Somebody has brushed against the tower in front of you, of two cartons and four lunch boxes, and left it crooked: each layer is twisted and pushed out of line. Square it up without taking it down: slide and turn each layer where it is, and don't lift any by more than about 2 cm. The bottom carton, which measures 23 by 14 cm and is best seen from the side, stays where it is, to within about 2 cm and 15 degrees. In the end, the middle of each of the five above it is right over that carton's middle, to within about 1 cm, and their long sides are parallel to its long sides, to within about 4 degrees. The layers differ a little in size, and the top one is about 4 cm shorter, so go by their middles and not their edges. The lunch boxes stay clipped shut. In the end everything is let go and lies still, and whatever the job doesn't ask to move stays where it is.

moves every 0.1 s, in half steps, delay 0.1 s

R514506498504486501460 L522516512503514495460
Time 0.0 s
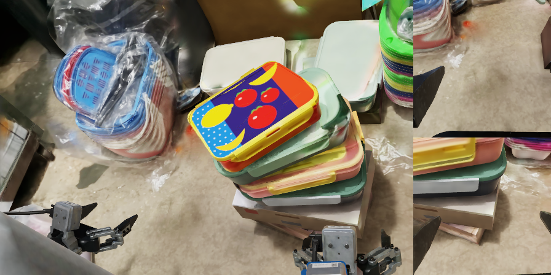C551 R489685322509561579599500489102e481604178 L384682346530559575592501462102e325604214

R530512496509474504460 L544532525506530490460
R550530494508470500460 L546546531508534492460
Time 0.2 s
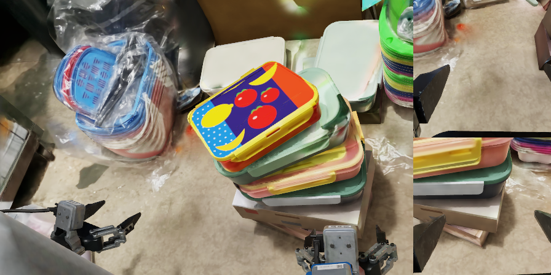C551 R489685322502558581600502496083e485604178 L388683347537557573589499455083e324606216

R549538499506470500460 L544550531508532492460
R536528502504482501460 L528536519505520495460
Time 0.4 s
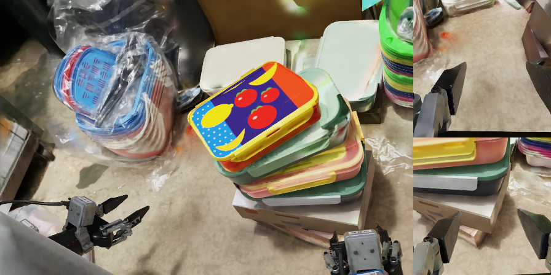C551 R493688322489555583599503511050e494603180 L395688351551553568581497442050e320610225

R536530509504484501460 L527536522505520495460
R529534515507476502466 L546542522506528492467
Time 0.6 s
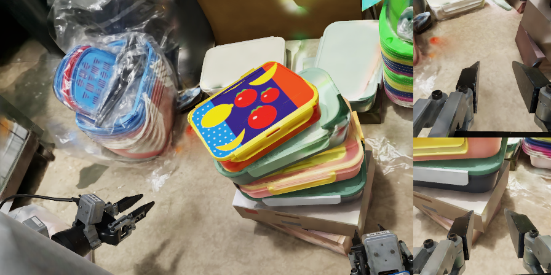C551 R495690323484553583599504517021e500604183 L398691352556550566577497436021e318614231

R535532513504482499479 L530538525505520495480
R532536516504482501494 L529538523503520495494
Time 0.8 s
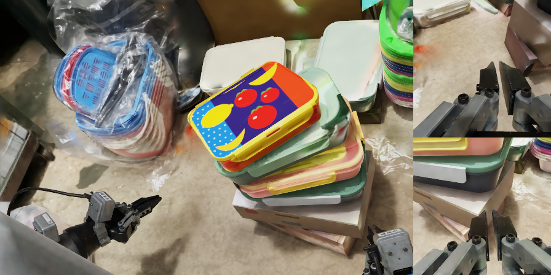C551 R499694324478552583597503524000e504606187 L401695355563547562572496430000e318617237

R525540522507476504500 L544542523504528493500
R532536518504482501500 L530534527505520495500
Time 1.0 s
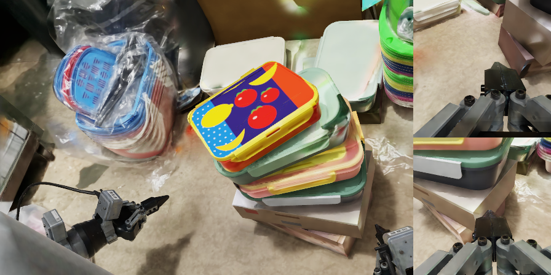C551 R499696326471549582595504531000e507607190 L405697356568545557566496425000e318620241

R529538521504482501500 L532536526505520495500
R525542528509474504500 L544542525506528492500
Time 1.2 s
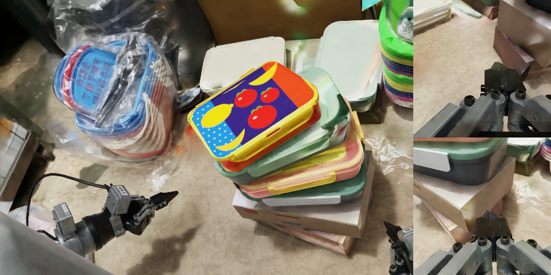C551 R502700328463546581592504539000e511611198 L410701359575542551558495419000e319624250

R528536525506482500500 L530534525505520495500
R531536529504482501500 L528534527505522495500
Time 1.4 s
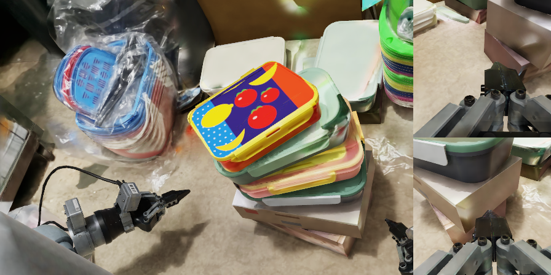C551 R505703331457544579589503546000e514615204 L413704362580539546551496414000e321628257

R519538532507474502500 L544536525506530492500
R527528530504484501500 L529528529505518495500
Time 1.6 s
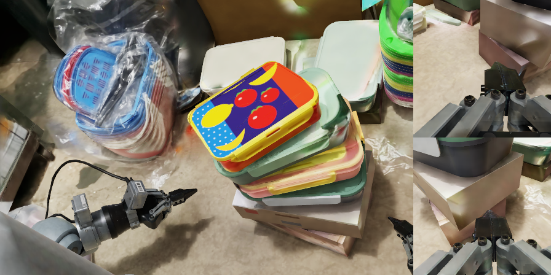C551 R505706334449541575583503555000e516618212 L418707363586535537541497409000e324630265

R522524525504486501500 L525524524503516495500
R510522522505482503500 L531522514503520495500
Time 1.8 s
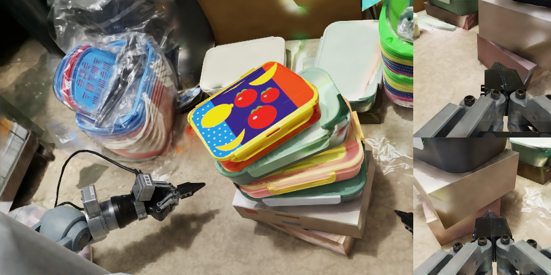C551 R507708335444539573580502560000e518621219 L421709365589533532535497407000e327633272

R514520529505484503500 L530516527505518495500
R512514521502490501500 L517512518503512497500
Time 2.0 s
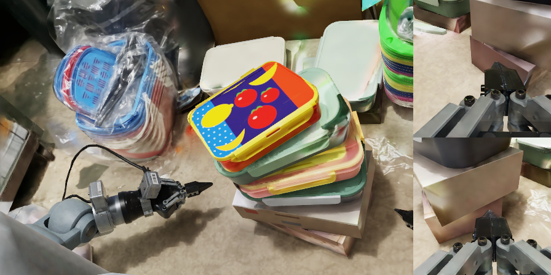C551 R508710338439537570576502565000e518623226 L424710367591530527529498404000e330634278

R509510518502492501500 L514512513501510498500
R504506513504490501500 L515508508501512498500
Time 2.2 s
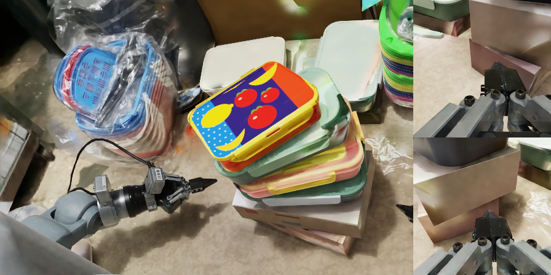C551 R508711339437536568574502567000e519625232 L425711368593530523525499403000e333635282

R504506515502492501500 L516504512501510496500
R504506513502494501500 L512502513501508498500
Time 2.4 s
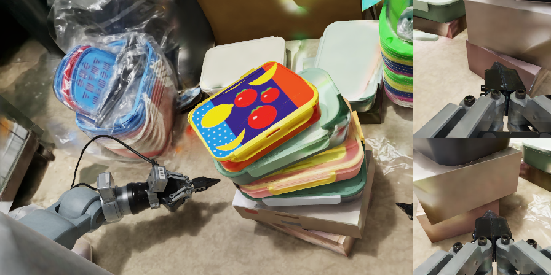C551 R509711341435535567572501569000e519625235 L427712369594528521522499402000e335635285

R503504512502492501500 L513506509501508498500
R503504512502492501500 L513504509503510497500
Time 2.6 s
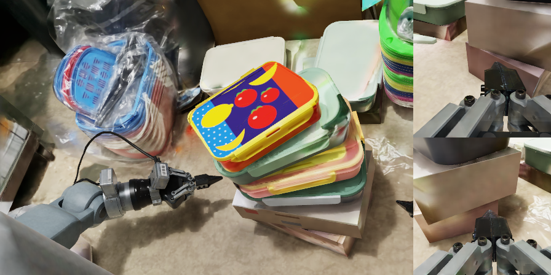C551 R508712342432534565569501572000e519626240 L428712370595527517518500402000e337635290

R506504513502494499500 L513504509501508498500
R503504510 L507502509
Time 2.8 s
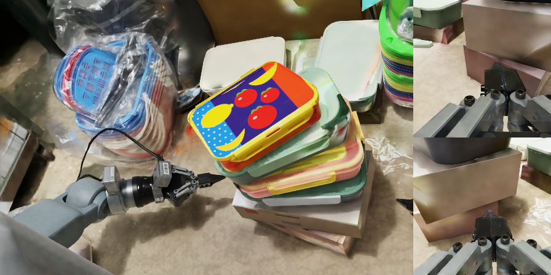C551 R509712343431533564568500574000e519626244 L430712370595526514515500401000e339635292

R501502504 L503502503
hold
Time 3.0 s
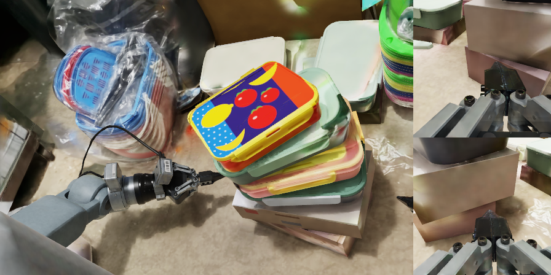C551 R509712344431534564568500574000e519626245 L430712371596526514515500401000e340635294

hold
hold
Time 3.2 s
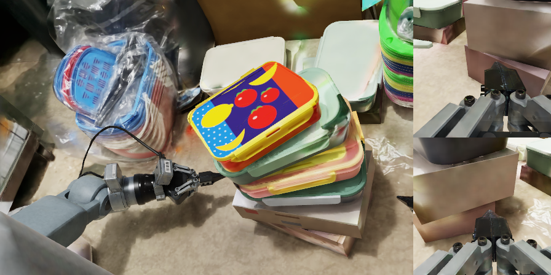C551 R509712343430534563567500574000e519626245 L430712371596526514514500401000e340635294

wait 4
R479500512 L526498495
R457500525 L549498490
R442496529502498501500 L565494486
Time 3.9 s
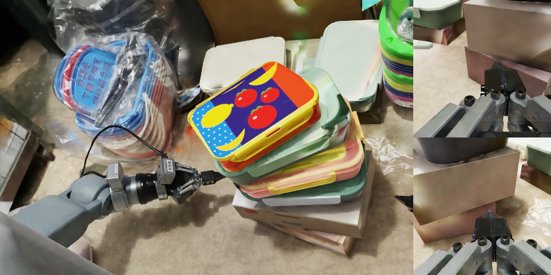C551 R506712346431534564568500574000e518627244 L435712371596526514515500401000e342636293

R441494527 L562496485
R459496518 L542498486
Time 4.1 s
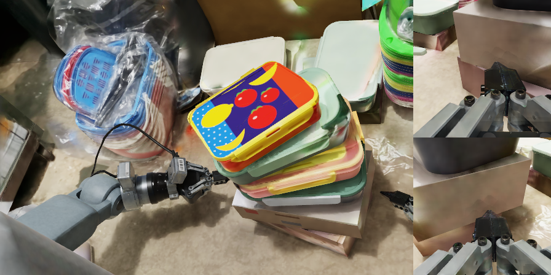C551 R502712348430534564567500574000e517628244 L439712370596526514515500401000e343636293

R474496509 L525498487
R484496502 L517500487
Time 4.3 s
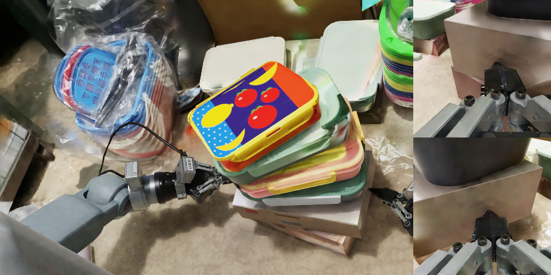C551 R498712350430533564567500574000e516628243 L443711369596526515515500401000e344637292

R478494504 L522496481
R479488508 L525486485
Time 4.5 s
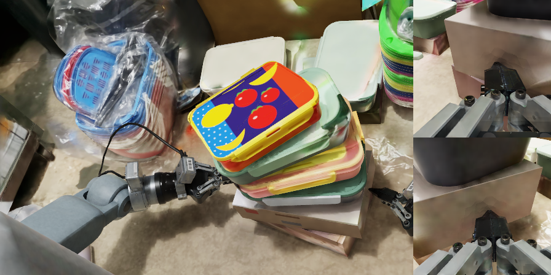C551 R498712350431534564568500573000e516628242 L443711369595526515516500401000e344637291

R481480514 L528478490
R478480510 L527478492501506498500
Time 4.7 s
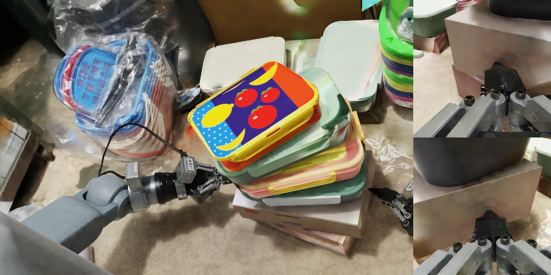C551 R498712350431535564568501573000e516628241 L443711369595528516516500401000e344637291

R475480507505496505500 L526480495503506495500
R471480502505498505500e483510490 L525480499503508495500
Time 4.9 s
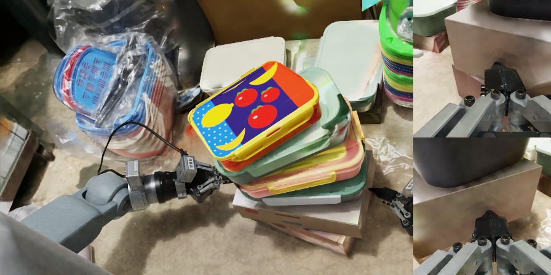C551 R498712349431536563568501573000e516628241 L443711370595528515516500401000e344637291

R469480500507500504500e479512483 L526480503501510496500e508494529
R466480499508500506500 L525480508501508496500e509494533
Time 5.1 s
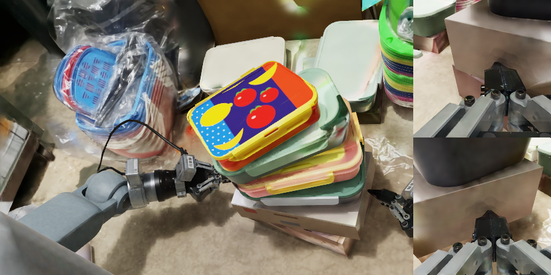C551 R497712348432535564569501573000e515629239 L443711370595528513514499401000e344636293

R465478501508498506500 L522482506503510495500
R463478502508500506500 L521484502503510495500
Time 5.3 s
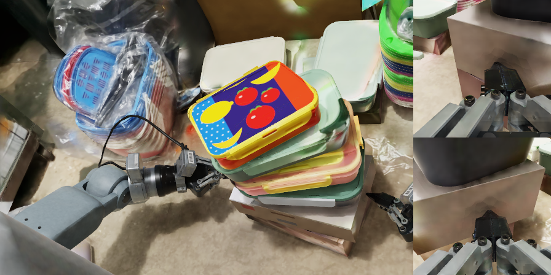C551 R496712347432534564569501572000e514629237 L443711372595528511512500401000e344636296

R466476503507500504500 L522484504503508495500
R468478505507500504500 L526482503500506494500
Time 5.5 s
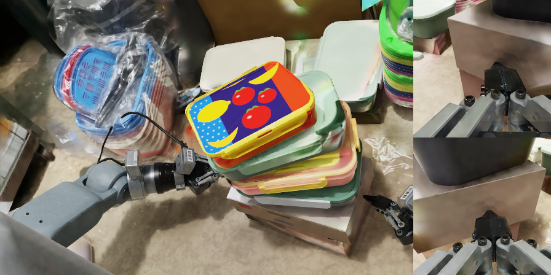C551 R494711346432533565570501572000e513629236 L442711373595528510511500401000e345635299

R473476508507500504500 L527484499500506494500
R478490504507498504500 L520498490503506495500
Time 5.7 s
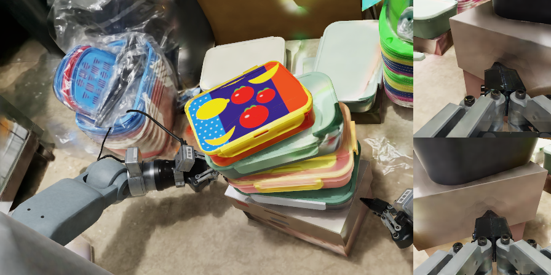C551 R493711345432533566570501571000e513629234 L442711374596528509510499401000e346635300

R483502499507498504500 L514510484503506495500
R499502498505498503500e485512513 L500508492
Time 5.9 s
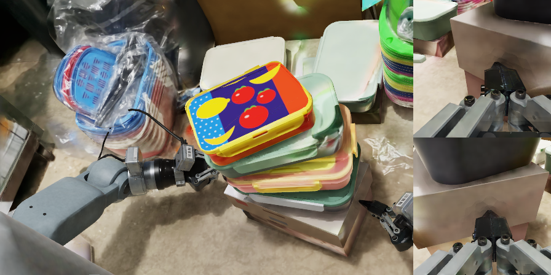C551 R493711344432531566570500572000e512630235 L442711374596526509509501400000e347635302

R512502492e490508509 L486506502
R522478498504496505500 L476484494498500499500
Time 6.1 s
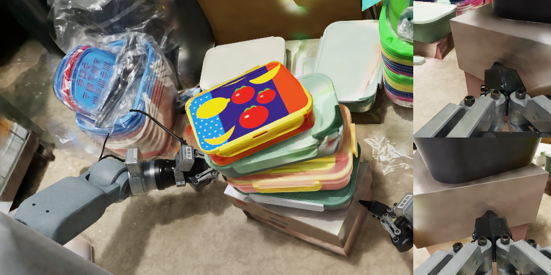C551 R493712344430530565568500573000e511630236 L442711374597525507507501400000e348634302

R533454507506496507500 L466462491499494496500
R540440516508494506500 L470446481502494493500
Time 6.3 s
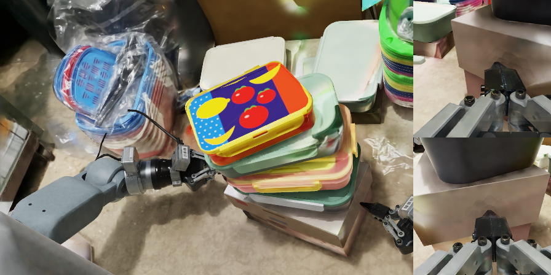C551 R495708344428527564567501574000e512630237 L438708374597524509509500400000e344634300

R537440513508494506500 L481440478502494491500
R535446519508492508500 L498442478502494491500
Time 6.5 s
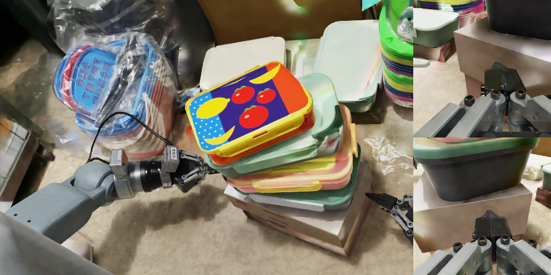C551 R498701345426523563565501576000e514629240 L436702372597521511511500401000e339634294

R531452522509490510500 L509446474502494491500
R524472520505496505500e523488539 L509466481500496494500
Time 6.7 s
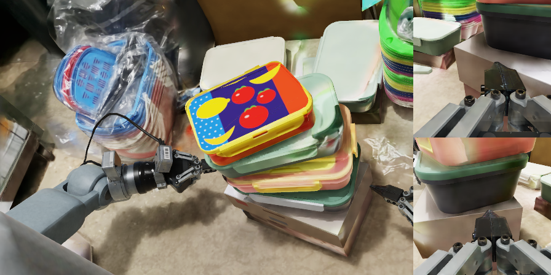C551 R500696346422518560561501579000e516628244 L437697370597518513514500401000e336635290

R513492511e515490510 L502488491
R501504496 L496500501
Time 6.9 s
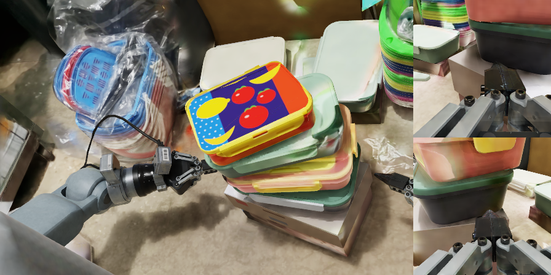C551 R502695348422518561562500579000e518627246 L438695368598517514514500401000e335635288

L496500501
hold
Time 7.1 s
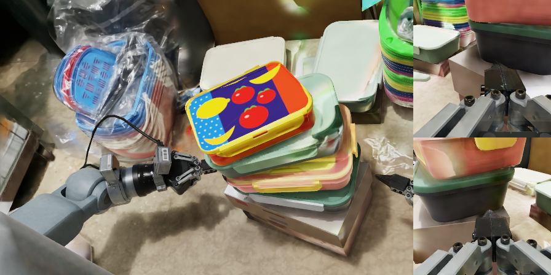C551 R502695348422518560561500579000e518627246 L438695369598517514514500401000e335635288

L496500501
hold
hold
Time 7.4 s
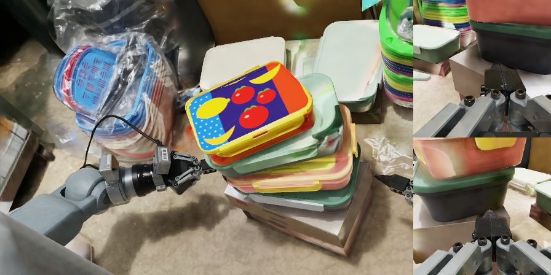C551 R502695348422518560561500579000e518627246 L438695369597517514514500401000e335635288

hold
R487500506 L516500498
R472500512 L532500497
R461500515 L543498492
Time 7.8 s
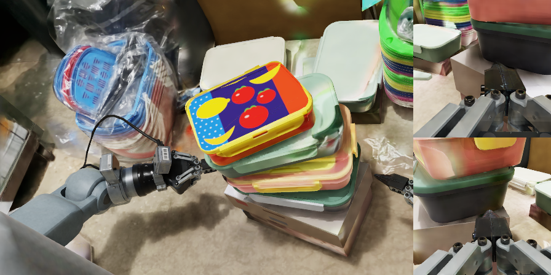C551 R501695348423518561562500579000e518627245 L439696369597518515515500401000e336635287

R459500516 L545496491
R470500511e504498499 L534496495
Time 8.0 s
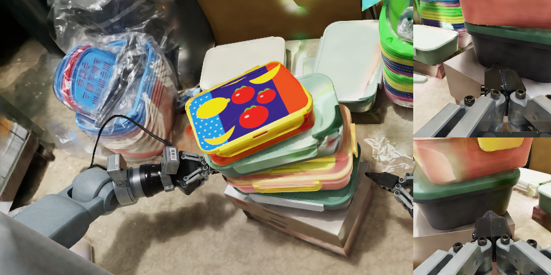C551 R496696350423518561562500579000e517628244 L444696368597518515515500401000e338636287

R477500506e508494498 L525496493
R483502499 L518496491
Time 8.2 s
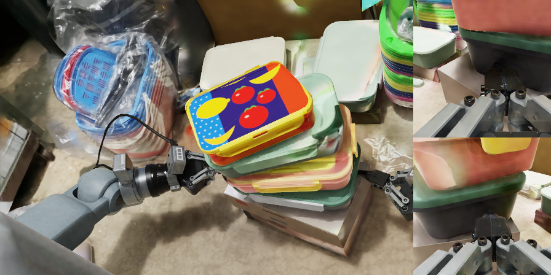C551 R495696351423518561562500578000e517628244 L446696368597518515515500401000e338636287

R479496500 L522492483
R480492502 L523486485
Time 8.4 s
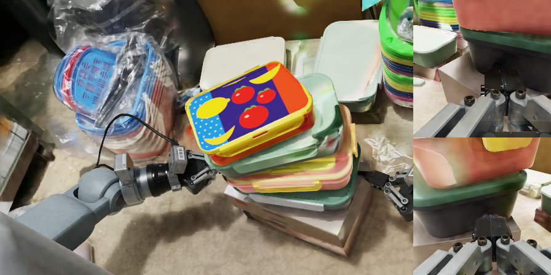C551 R495696351424519562563500578000e517627243 L446696368597518516516500401000e338636286

R480488503 L523478487
R477488500 L523478492501506498500
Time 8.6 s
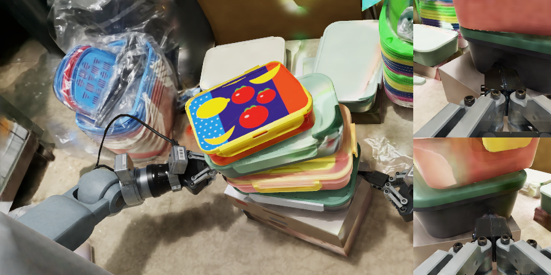C551 R495696351424519562563501578000e518627242 L446696368597520516517499401000e338636286

R475488499505498503500 L522480496503508495500
R471488494505502503500 L523480502503510495500
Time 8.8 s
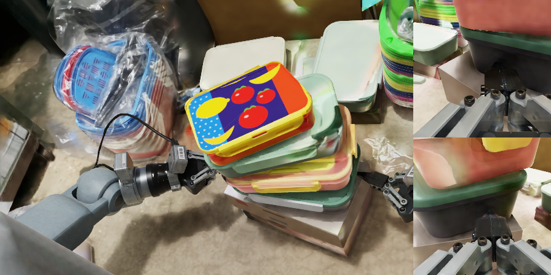C551 R494696350424519562563501578000e517627241 L446696368597520515515499401000e338636287

R468488490e499496465 L522482506503510495500
R465486487502502501500e499496465 L522482506503510495500
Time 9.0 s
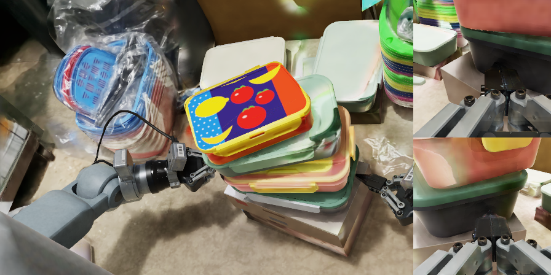C551 R493696349425519564565501576000e517627238 L446696369597520513513500401000e339636289

R466486489502502501500 L522482504503510495500
R466486491 L523484502501508496500
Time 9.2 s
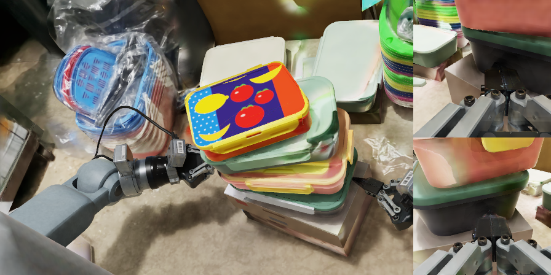C551 R491696347427520565566501575000e517626234 L445695371597520511512500401000e339635292

R472484495505500503500 L524484497501508496500
R481492499 L521494488501508496500
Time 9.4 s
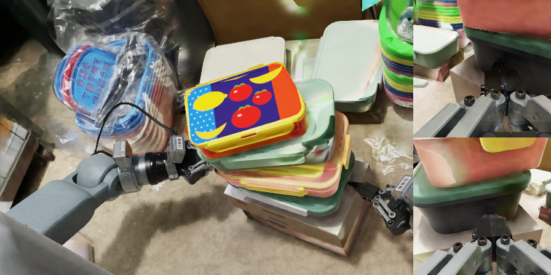C551 R490696346427519566567501574000e517626232 L445695372597520510511500401000e340635293

R487498499 L517504485503506495500
R501498498 L502500493501504496500
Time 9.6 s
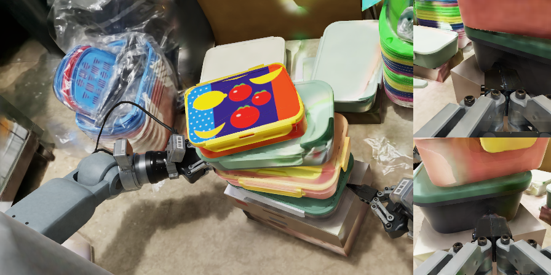C551 R489696346427519566567500574000e516626232 L445696372598519510510501401000e341635294

R515498494e491506505 L491496505
R532478495504498505500e499502511 L469478502500502494500
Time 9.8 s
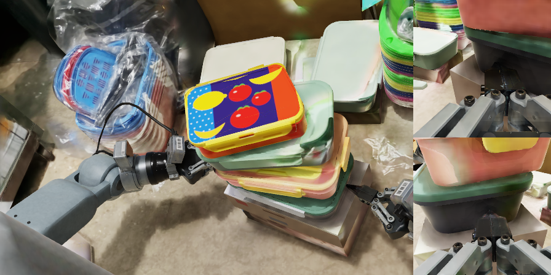C551 R489696345426517564565500576000e516627233 L445695372598518508508500400000e341635295

R548458501508498508500 L449460502503498487500
R546442510511498509500 L451446497503494487500
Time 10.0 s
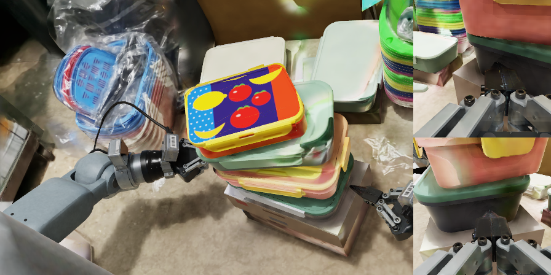C551 R493691344424513564564500577000e517627234 L440691373599513509509500400000e338634294

R540438516509498510500 L467436495501494487500
R537438521510496512500 L475428492503496482500
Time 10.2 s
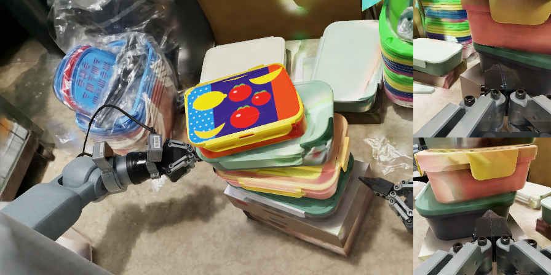C551 R497685345423508563563501577000e518626236 L436685372599508512512499401000e335634291

R542438525512494513500 L471432494505494480500
R530464519508498508500e523488539 L482464495501496489500
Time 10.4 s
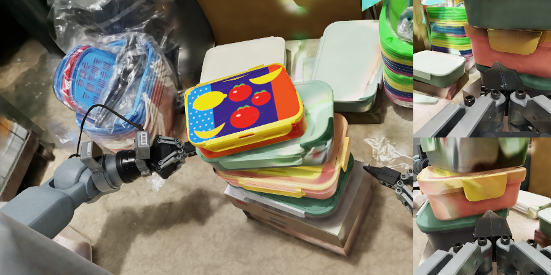C551 R500678347421501562562501579000e520625239 L433677372599501514514500401000e332634288

R512494507 L495490495
R499506498
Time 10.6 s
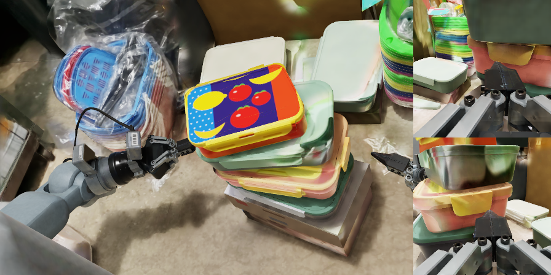C551 R502677348421500562562500579000e521624242 L432676372599500514514500401000e332634286

hold
hold
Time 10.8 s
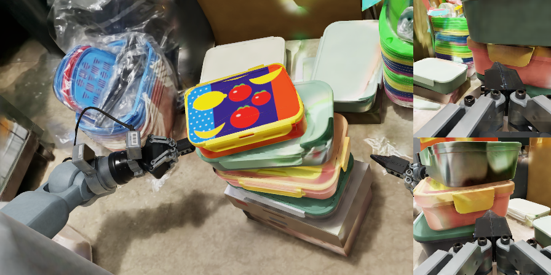C551 R502678348421500562562500579000e522624242 L432676371599500514514500401000e332633286

hold
hold
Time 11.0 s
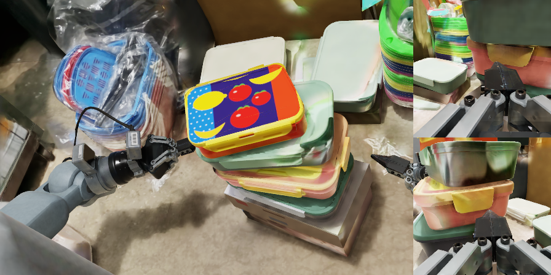C551 R502677348421500562562500579000e521624242 L432676371599500514514500401000e332634286

R483500507 L514500498
R468500513 L528500494
R456500512 L537498492
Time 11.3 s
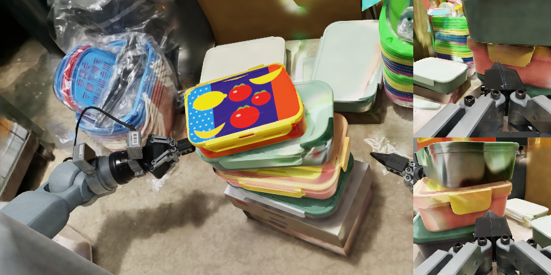C551 R500677350422500562562500578000e521625241 L434676371599500515515500401000e332634286

R458500512 L539498489
R465500508 L530500489
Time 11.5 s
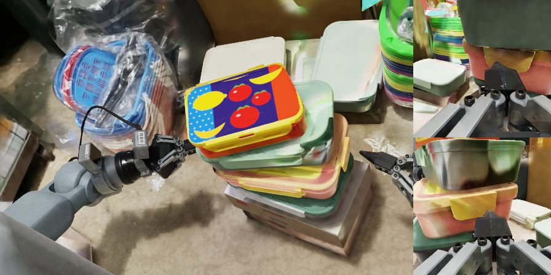C551 R497677351422500562562500578000e520625241 L437676371599500514514500401000e333634286

R473500501e507494496 L523500487
R481498499e511492495 L518498489
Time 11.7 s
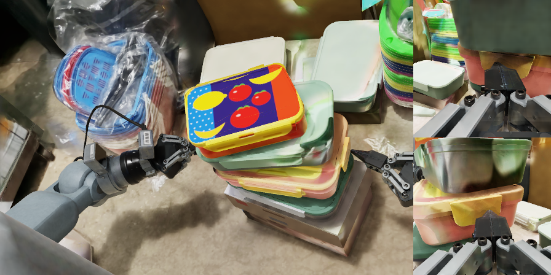C551 R494677352422500563563500578000e520625240 L439676370599500515515500401000e334635285

R481496497 L518494484e512506484
R480496489 L520492488e514508492
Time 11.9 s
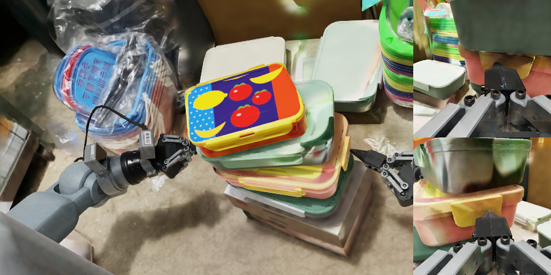C551 R494677352423501563563500577000e521624239 L440676371599501516516500401000e335635285

R480494481501498502500 L523492492499506498500
R477494469501502502500 L528492494501510498500
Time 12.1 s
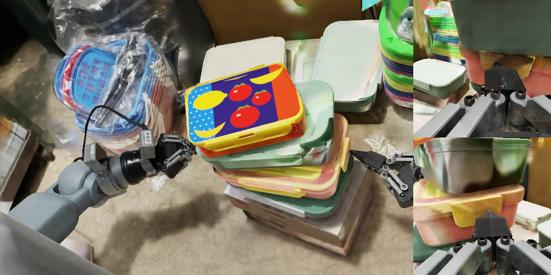C551 R494677351423501564564500577000e521624237 L440676371599501515515500401000e335635285

R477494461502506499500 L532492497501514498500
R475494463 L530492496501512498500
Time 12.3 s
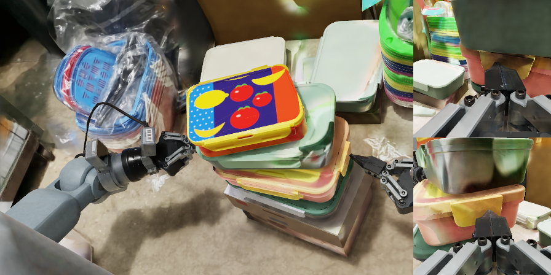C551 R494677348425501567567500575000e521623232 L441676372599501512512500401000e337635287

R475492470501500502500 L528494494501510498500
R481496483 L520502488499506498500
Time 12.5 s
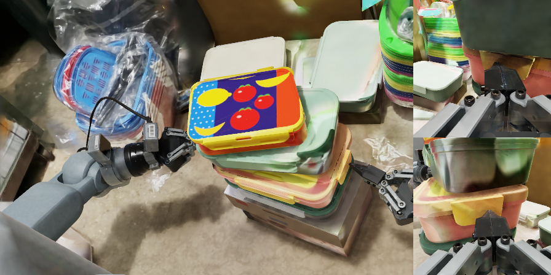C551 R493677345426501567567500574000e521622229 L442676372599501511511500401000e338635289

R485502490 L517506487
R500502492 L502504493
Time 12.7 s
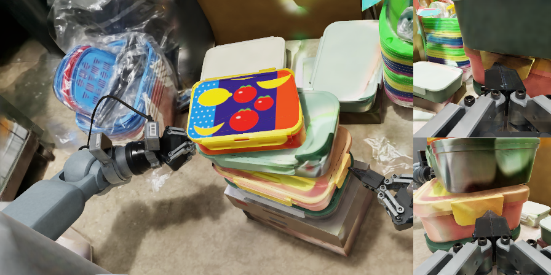C551 R492677344426501567567500574000e521622228 L442676373599500510510500401000e338635290

R511502489e490508503 L488502501
R521478502496496495500e511490495 L469480500500500506500
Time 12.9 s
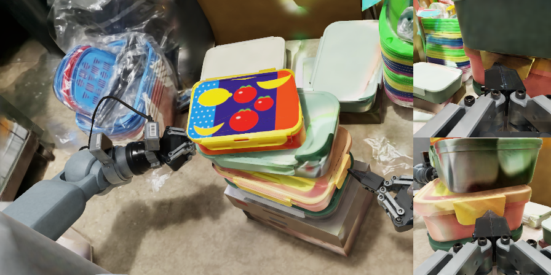C551 R492677342425500566566500575000e521622228 L442676372600500508508500400000e337635290

R532452518490496488500 L452458501500494515500
R528434534491490484500 L450442491501492518500
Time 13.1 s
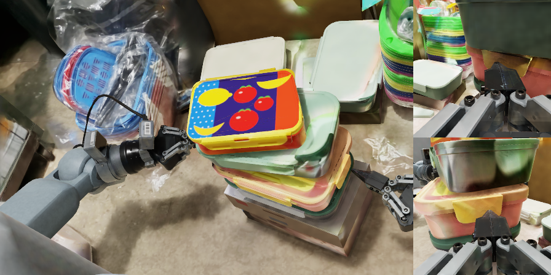C551 R496674344424505565565501576000e524620227 L436673373599506511511499401000e332633288

R515436539489488482500 L458440485499492519500
R504460528495494489500 L480462487501498510500
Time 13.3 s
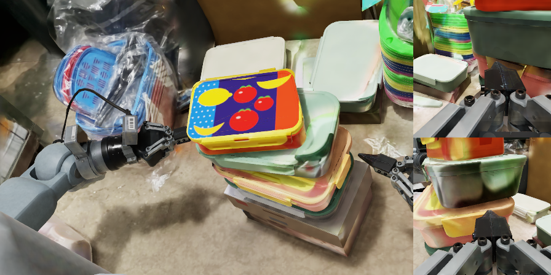C551 R498668348423513562563501578000e528616228 L431668373598513514515499401000e325630284

R496482509 L498482492
R495502495 L503500495
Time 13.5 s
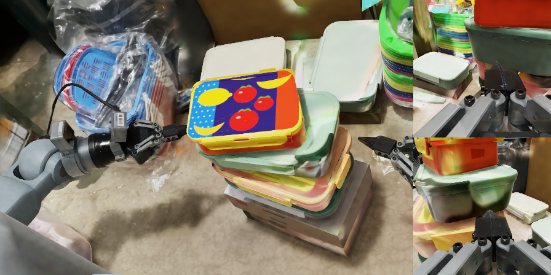C551 R498665349422514561562499579000e530614228 L431666372598514514514500401000e322629282

R497502497
hold
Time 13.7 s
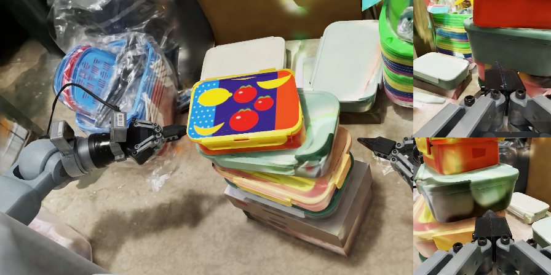C551 R498666349422514561562500579000e530614228 L431666372598514514514500401000e322629282

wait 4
R485500506 L514500498
R470500512 L528500494
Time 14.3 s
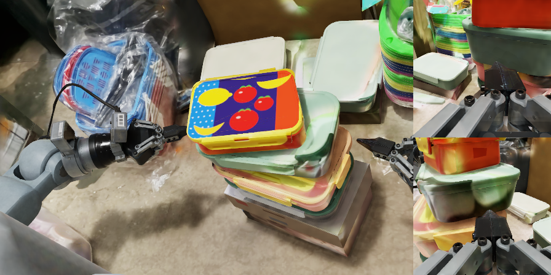C551 R498666350422514561562499578000e530614228 L431666371598514514514500401000e323630282

R461500515 L538498494
R461500515 L538496496
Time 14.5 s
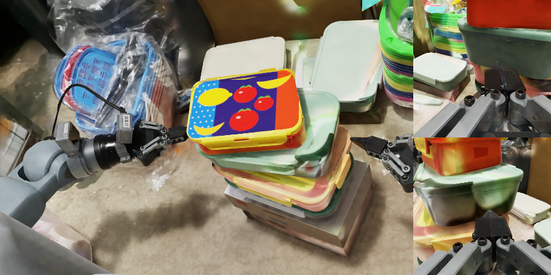C551 R494666351422514561562499579000e529615228 L435666370598514514514500401000e324630282

R470498511 L530494496
R477496506 L521496494
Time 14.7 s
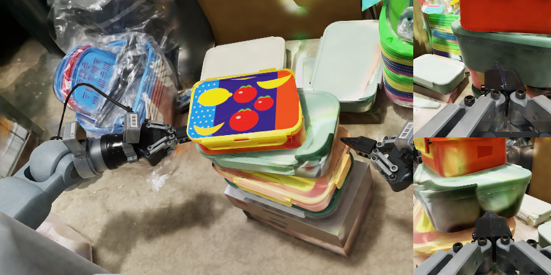C551 R490666352422514561562500579000e528616228 L439666370598514514514500401000e325631282

R487496504 L511494495
R487494499 L512492490
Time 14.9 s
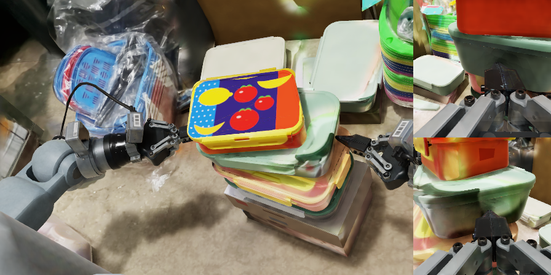C551 R490666353423514562562499578000e528616228 L439666370598514515515500401000e325631282

R487494489 L516490489
R488492480501500502500 L518490491499506498500
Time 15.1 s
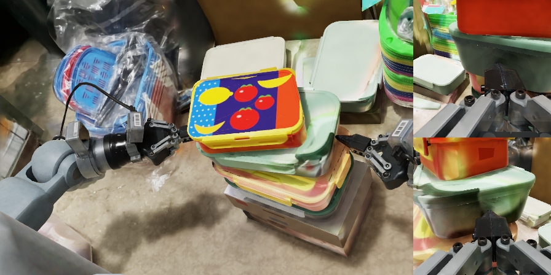C551 R490666352423515562563500578000e528615227 L439666370598515515515500401000e325631282

R488492466501504502500 L526490491499510498500
R487492454501506502500 L531490491499512498500
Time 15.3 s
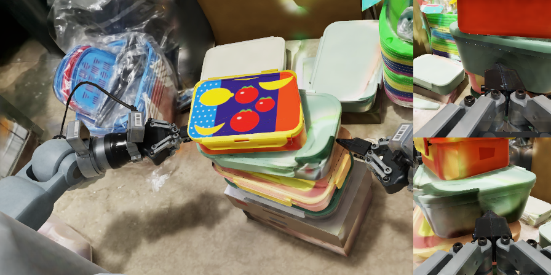C551 R490666350425515564565500576000e528614223 L440666370598515513513500401000e326631283

R486490458501504502500 L529492492501510498500
R485490469502502501500 L525492493501508498500
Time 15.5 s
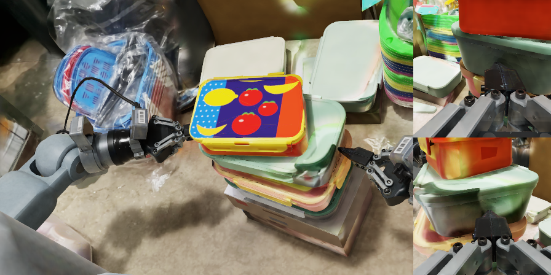C551 R490666345426515566566500575000e528612219 L442666370598515510510500401000e327632285

R489494484 L518498491499506498500
R492498494 L510502491
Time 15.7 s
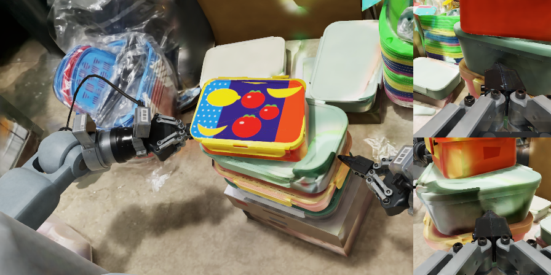C551 R490666343427515566567500574000e528611217 L443666370598515509509500400000e328632286

R503498495 L498500499
R512498492 L485498506
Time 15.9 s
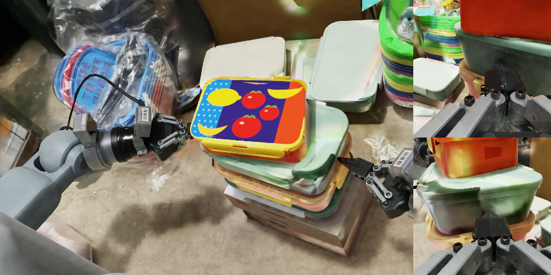C551 R490666342426514566566499575000e528611217 L443666370599514508508500400000e328632287

R533476491498498499500 L469474502499498502500
R552454492495496495500 L456452500500494506500
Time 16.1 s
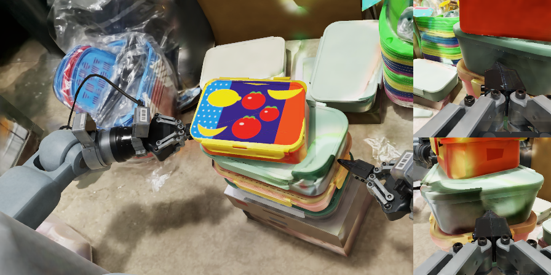C551 R492665341425515565566501575000e530609216 L440665370599515508508499400000e326631286

R532436510496494493500 L460434492502494508500
R503434524496494495500 L470432490502494508500
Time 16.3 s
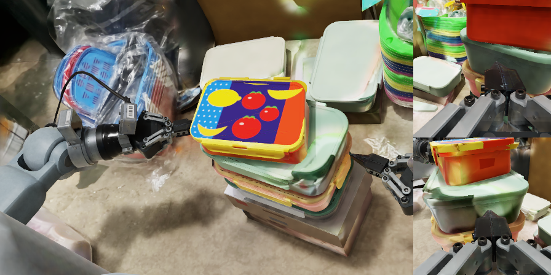C551 R496659341425518563564501577000e533605216 L436659370598518511511499401000e321628283

R482454526499494496500e509494510 L483454490501496504500
R479476522 L490478494
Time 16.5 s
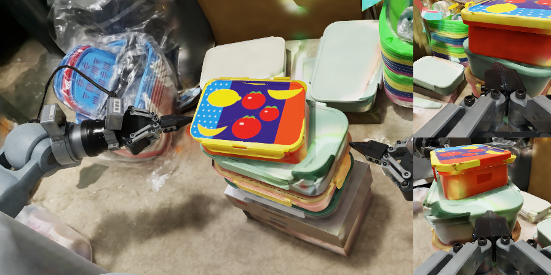C551 R495654344424520561563500578000e535603217 L434653369597520512512500401000e318626282

R480490518 L493494498
R483492515 L492496502501498502500
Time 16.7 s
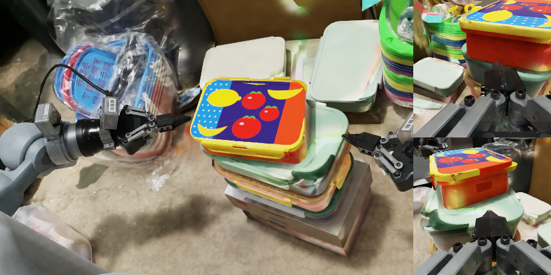C551 R493653345424520561562500578000e534604218 L434653368597520512512500401000e317626281

R487496512 L494498502
R486496510 L494498502
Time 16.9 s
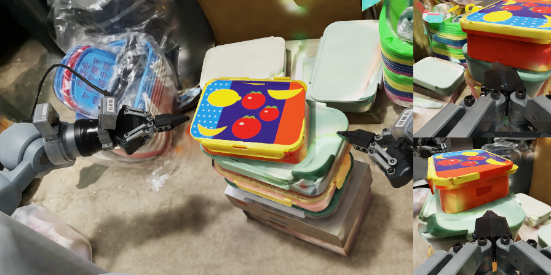C551 R492653346423520561562500578000e534604218 L433653368597520513513500401000e316626281

R486496510500498500500 L494498502
R486494510 L494496502500498500500
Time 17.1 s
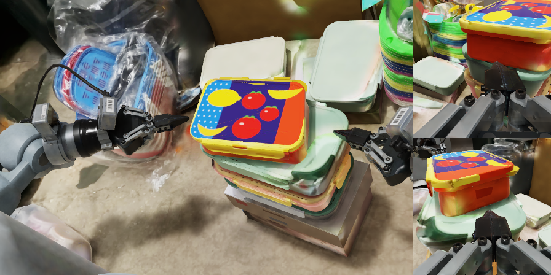C551 R490653347423520561562500578000e534605219 L433653368597520513513500401000e316625280

R490494509 L496496501
R495498505 L497498503
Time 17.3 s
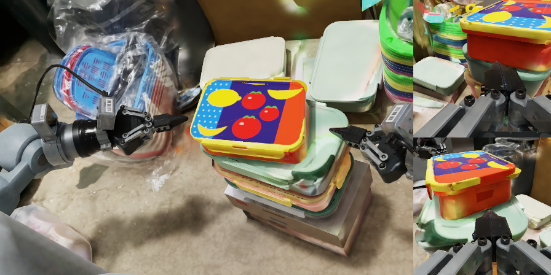C551 R489652348423520560562500579000e534605219 L433652368597520513513500401000e316625280

L497498503
L497498503
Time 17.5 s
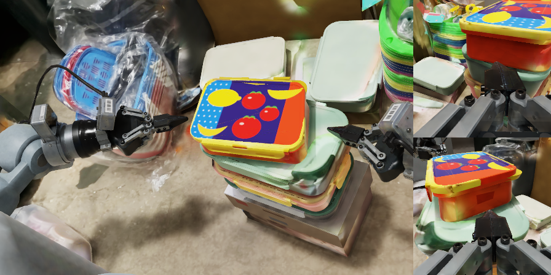C551 R489652348423520560562500579000e534605219 L433652368597520513513500401000e316625280

L497500503
hold
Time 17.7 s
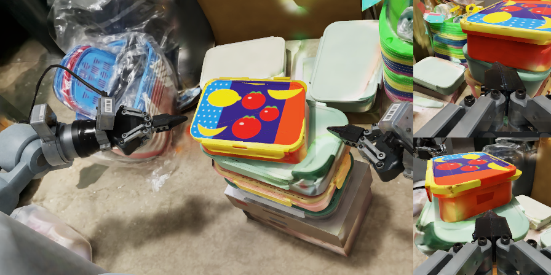C551 R489652348423520560562500579000e534606220 L433652368597520513513500401000e316625280

hold
R487500506 L514500498
R472500512 L530500496
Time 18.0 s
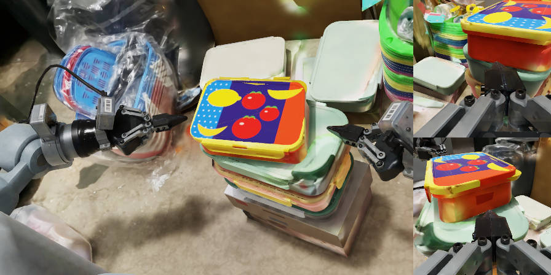C551 R489653349423520561562500579000e534606220 L433652368597520514514500401000e316625280

R463496515 L543498490
R461496515 L543496492
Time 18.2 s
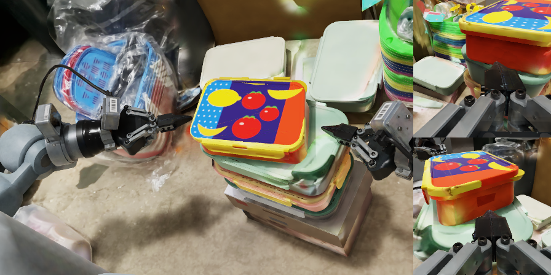C551 R485653350423521561562500579000e533607220 L437653367597520514514500401000e318627280

R470496511 L533496491
R478494504 L524496491
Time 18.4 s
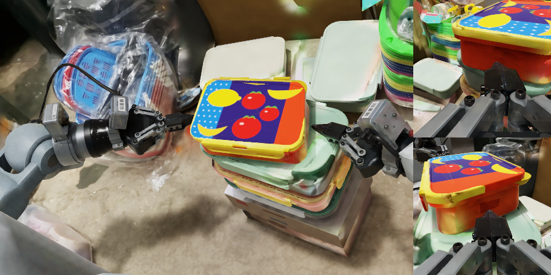C551 R482653351423520560562500579000e532608221 L440653367597520514514500401000e319628280

R488494501 L516496491
R489494499 L513494488
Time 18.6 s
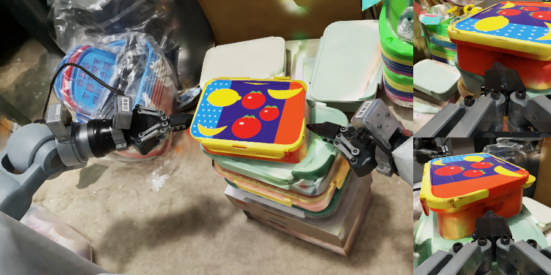C551 R481653352423521561562500578000e532608221 L441653367597521515515500401000e320628280

R491492490500500500500 L519494486500504500500
R495492483500502500500 L523494487500506500500
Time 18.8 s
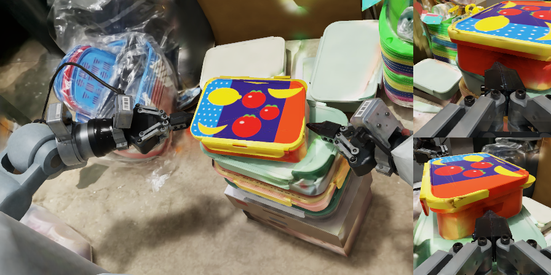C551 R481653352424521561563500578000e532608220 L441653367597521515515501401000e320628280

R500492471500504500500 L534492488499510498500
R503490466501506502500 L540494487499512498500
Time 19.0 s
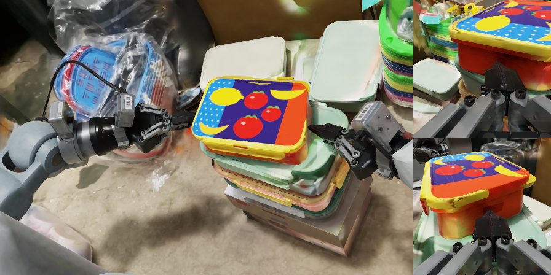C551 R483653349426522563565500576000e533606217 L443652367597522513513501401000e321628282

R497490474 L532496489499510498500
R495490481502502501500 L526496489499508498500
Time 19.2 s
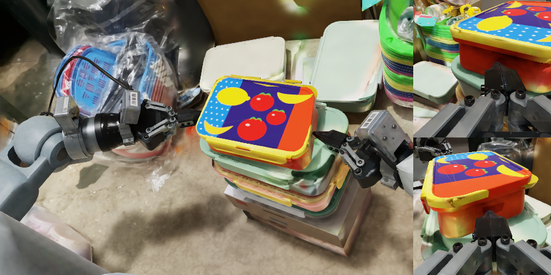C551 R483653347427522565566500575000e532604214 L445652367597522511511501401000e322629284

R495490483502502501500 L527496486499508498500
R494494487 L521498488499506498500
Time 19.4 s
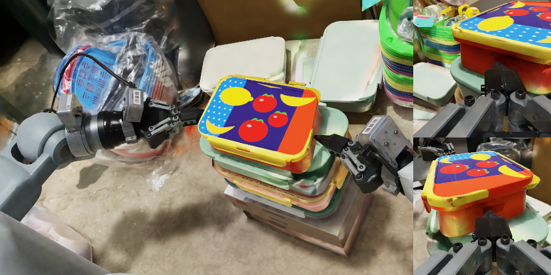C551 R484653345428522566567500574000e532603212 L447652367597522510510501400000e323629285

R494496493 L514502490
R498496494 L504502491
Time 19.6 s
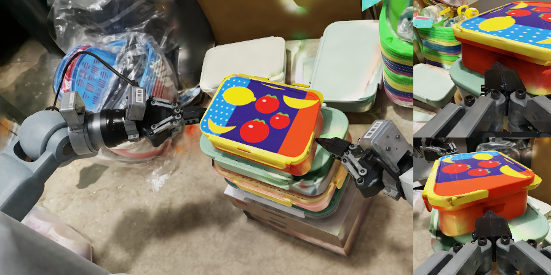C551 R484653345428521566567500574000e532603212 L447652367597521509509501400000e324629286

R502496493 L498498494
R507496494 L495498497
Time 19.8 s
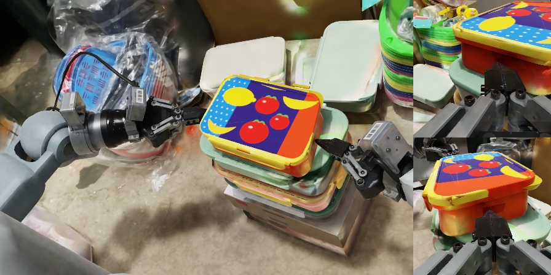C551 R484653344427521565567500574000e532603212 L447652367597521508508500400000e324629286

R511498495 L493498504
R512500497 L492500508
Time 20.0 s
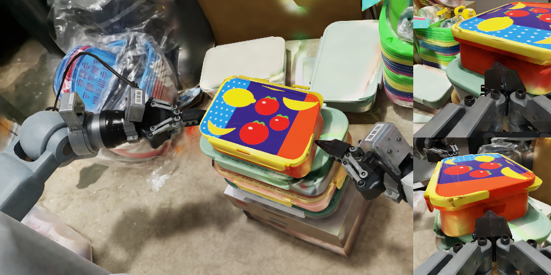C551 R484652343427520565567500575000e532602211 L446652367598521507507500400000e323629286

R508500500 L494500508
R504498501 L499500502
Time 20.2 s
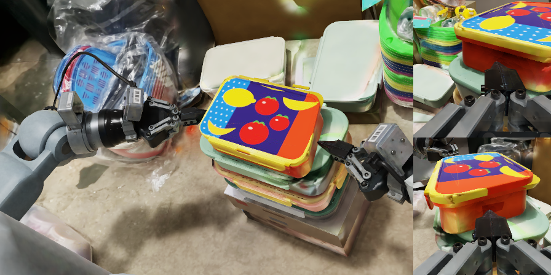C551 R485653343427521565567500575000e532602211 L446652367598521507508500400000e323629286

R504498501 L501498502
R502498501
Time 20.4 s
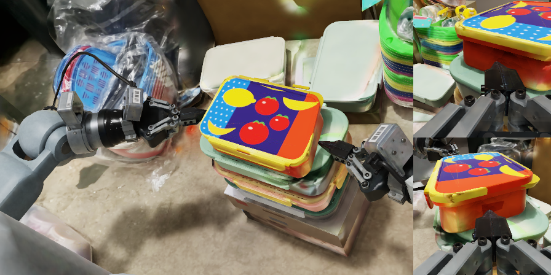C551 R485653343427521565567500575000e532602211 L446652368598521507508500400000e323629286

R502498501
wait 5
R512498478 L474500495
R522498454 L445500490
R523504442498500499540 L430504488500500500540
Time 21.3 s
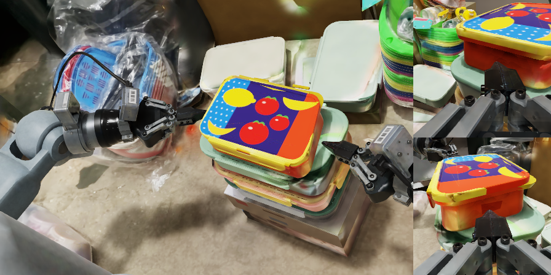C551 R488652339427520566567500574000e533599209 L441652367598520507507500400000e320627285

R521504442498500501540 L434502487500500500540
R520502447500500500540 L440504488499500502540
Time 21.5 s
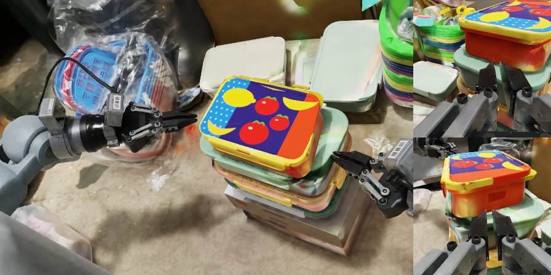C551 R490652334427520566567500574027e533596205 L434652366598520507507501400027e316625283

R519504455500500500540 L449502489499500502540
R516504462498500501540 L460500490500500500540
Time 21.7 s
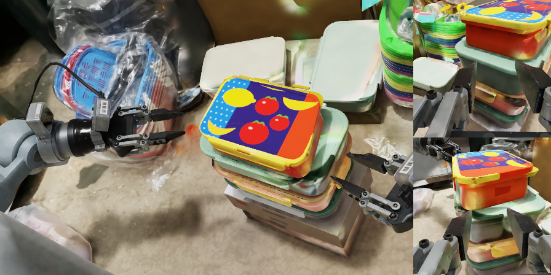C551 R492652329427520566567499574051e533593203 L429652365598521507507500400051e313623281

R509504479498500499540 L477502492500500500540
R507502481498500499534 L481502493500500500534
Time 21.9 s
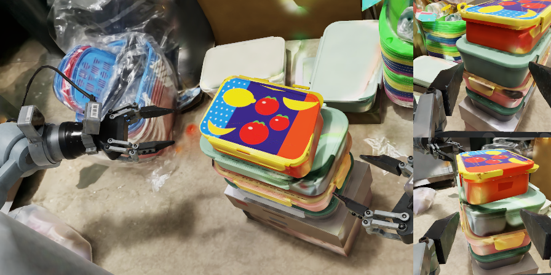C551 R493652327427521566567500574079e533592201 L426652364598521507507500400080e312622280

R505500482500500500521 L479500493500500500521
R505500482500500500510 L478502496500500500510
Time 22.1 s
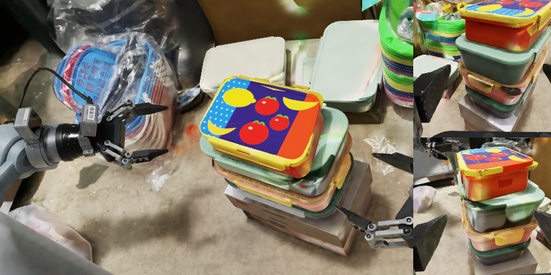C551 R494652325427521566567500574098e533591200 L424652364598521507507501400098e311621279

R504502484 L482502495
R504502484 L484502496
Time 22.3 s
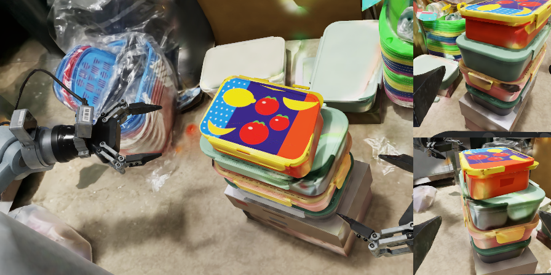C551 R495652324428521566567500574100e532590199 L422652364598520507507501400100e310621279

R504500484e486506487 L484502496
R504500486e486508487 L484502496
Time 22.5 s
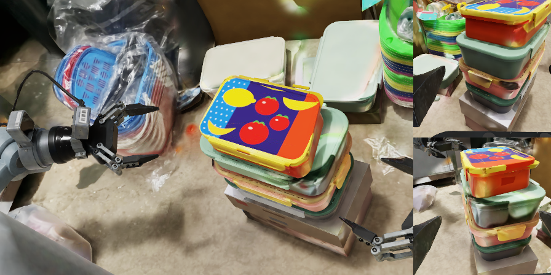C551 R495652322427521565567500574100e531590198 L421652363598520507507501400100e309620278

R505502488 L486504496
R502504493 L491504496
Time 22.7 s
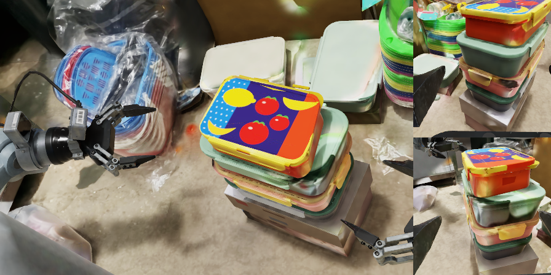C551 R496652322428521566567500574100e531590198 L419652363598520507507501400100e308620278

R501504496 L495502497
hold
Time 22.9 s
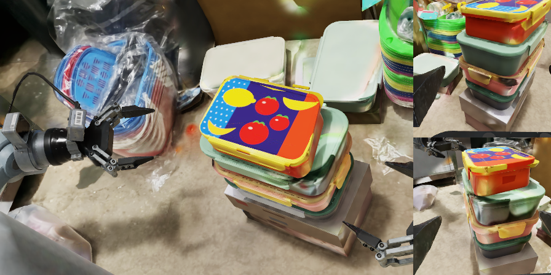C551 R496652321428521566567500574100e530590197 L419652363598521507507501400100e308619278

hold
hold
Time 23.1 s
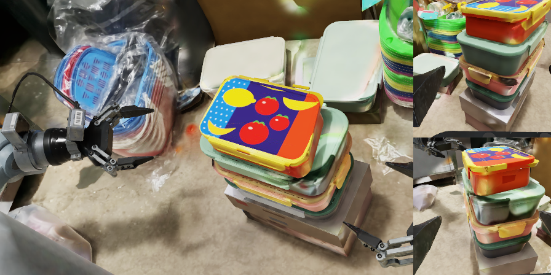C551 R496652321428521566567500574100e530590197 L419652363598521507507501400100e308619278

hold
hold
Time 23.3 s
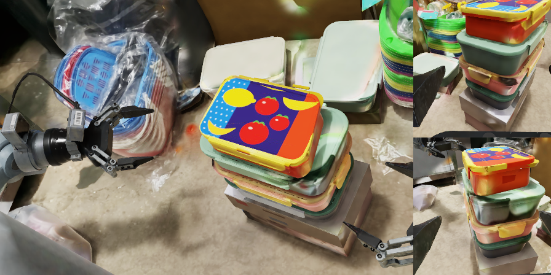C551 R496652321428521566567500574100e530590197 L419652363598521507507501400100e308619278

hold
hold
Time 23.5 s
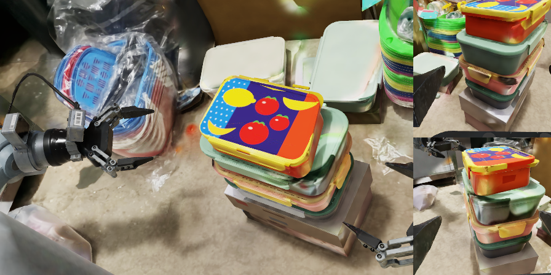C551 R496652321428521566567500574100e530590197 L419652363598521507507500400100e308619278

hold
hold
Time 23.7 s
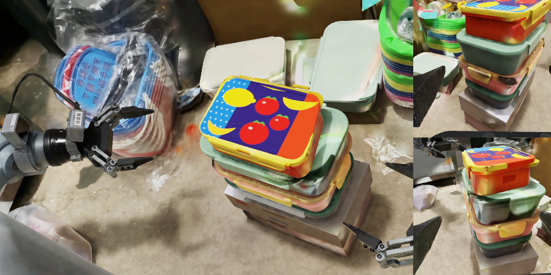C551 R496652321428521566567500574100e530590197 L419652363598521507507500400100e308619278

hold
hold
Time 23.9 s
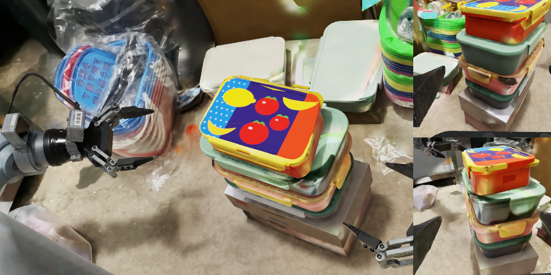C551 R496652321428521566567500574100e530590197 L419652363598521507507501400100e308619278

hold
hold
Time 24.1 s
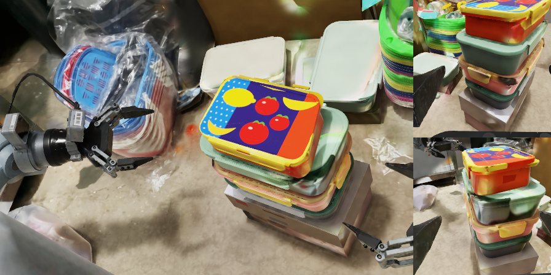C551 R496652321428521566567500574100e530590197 L419652363598521507507501400100e308619278

done
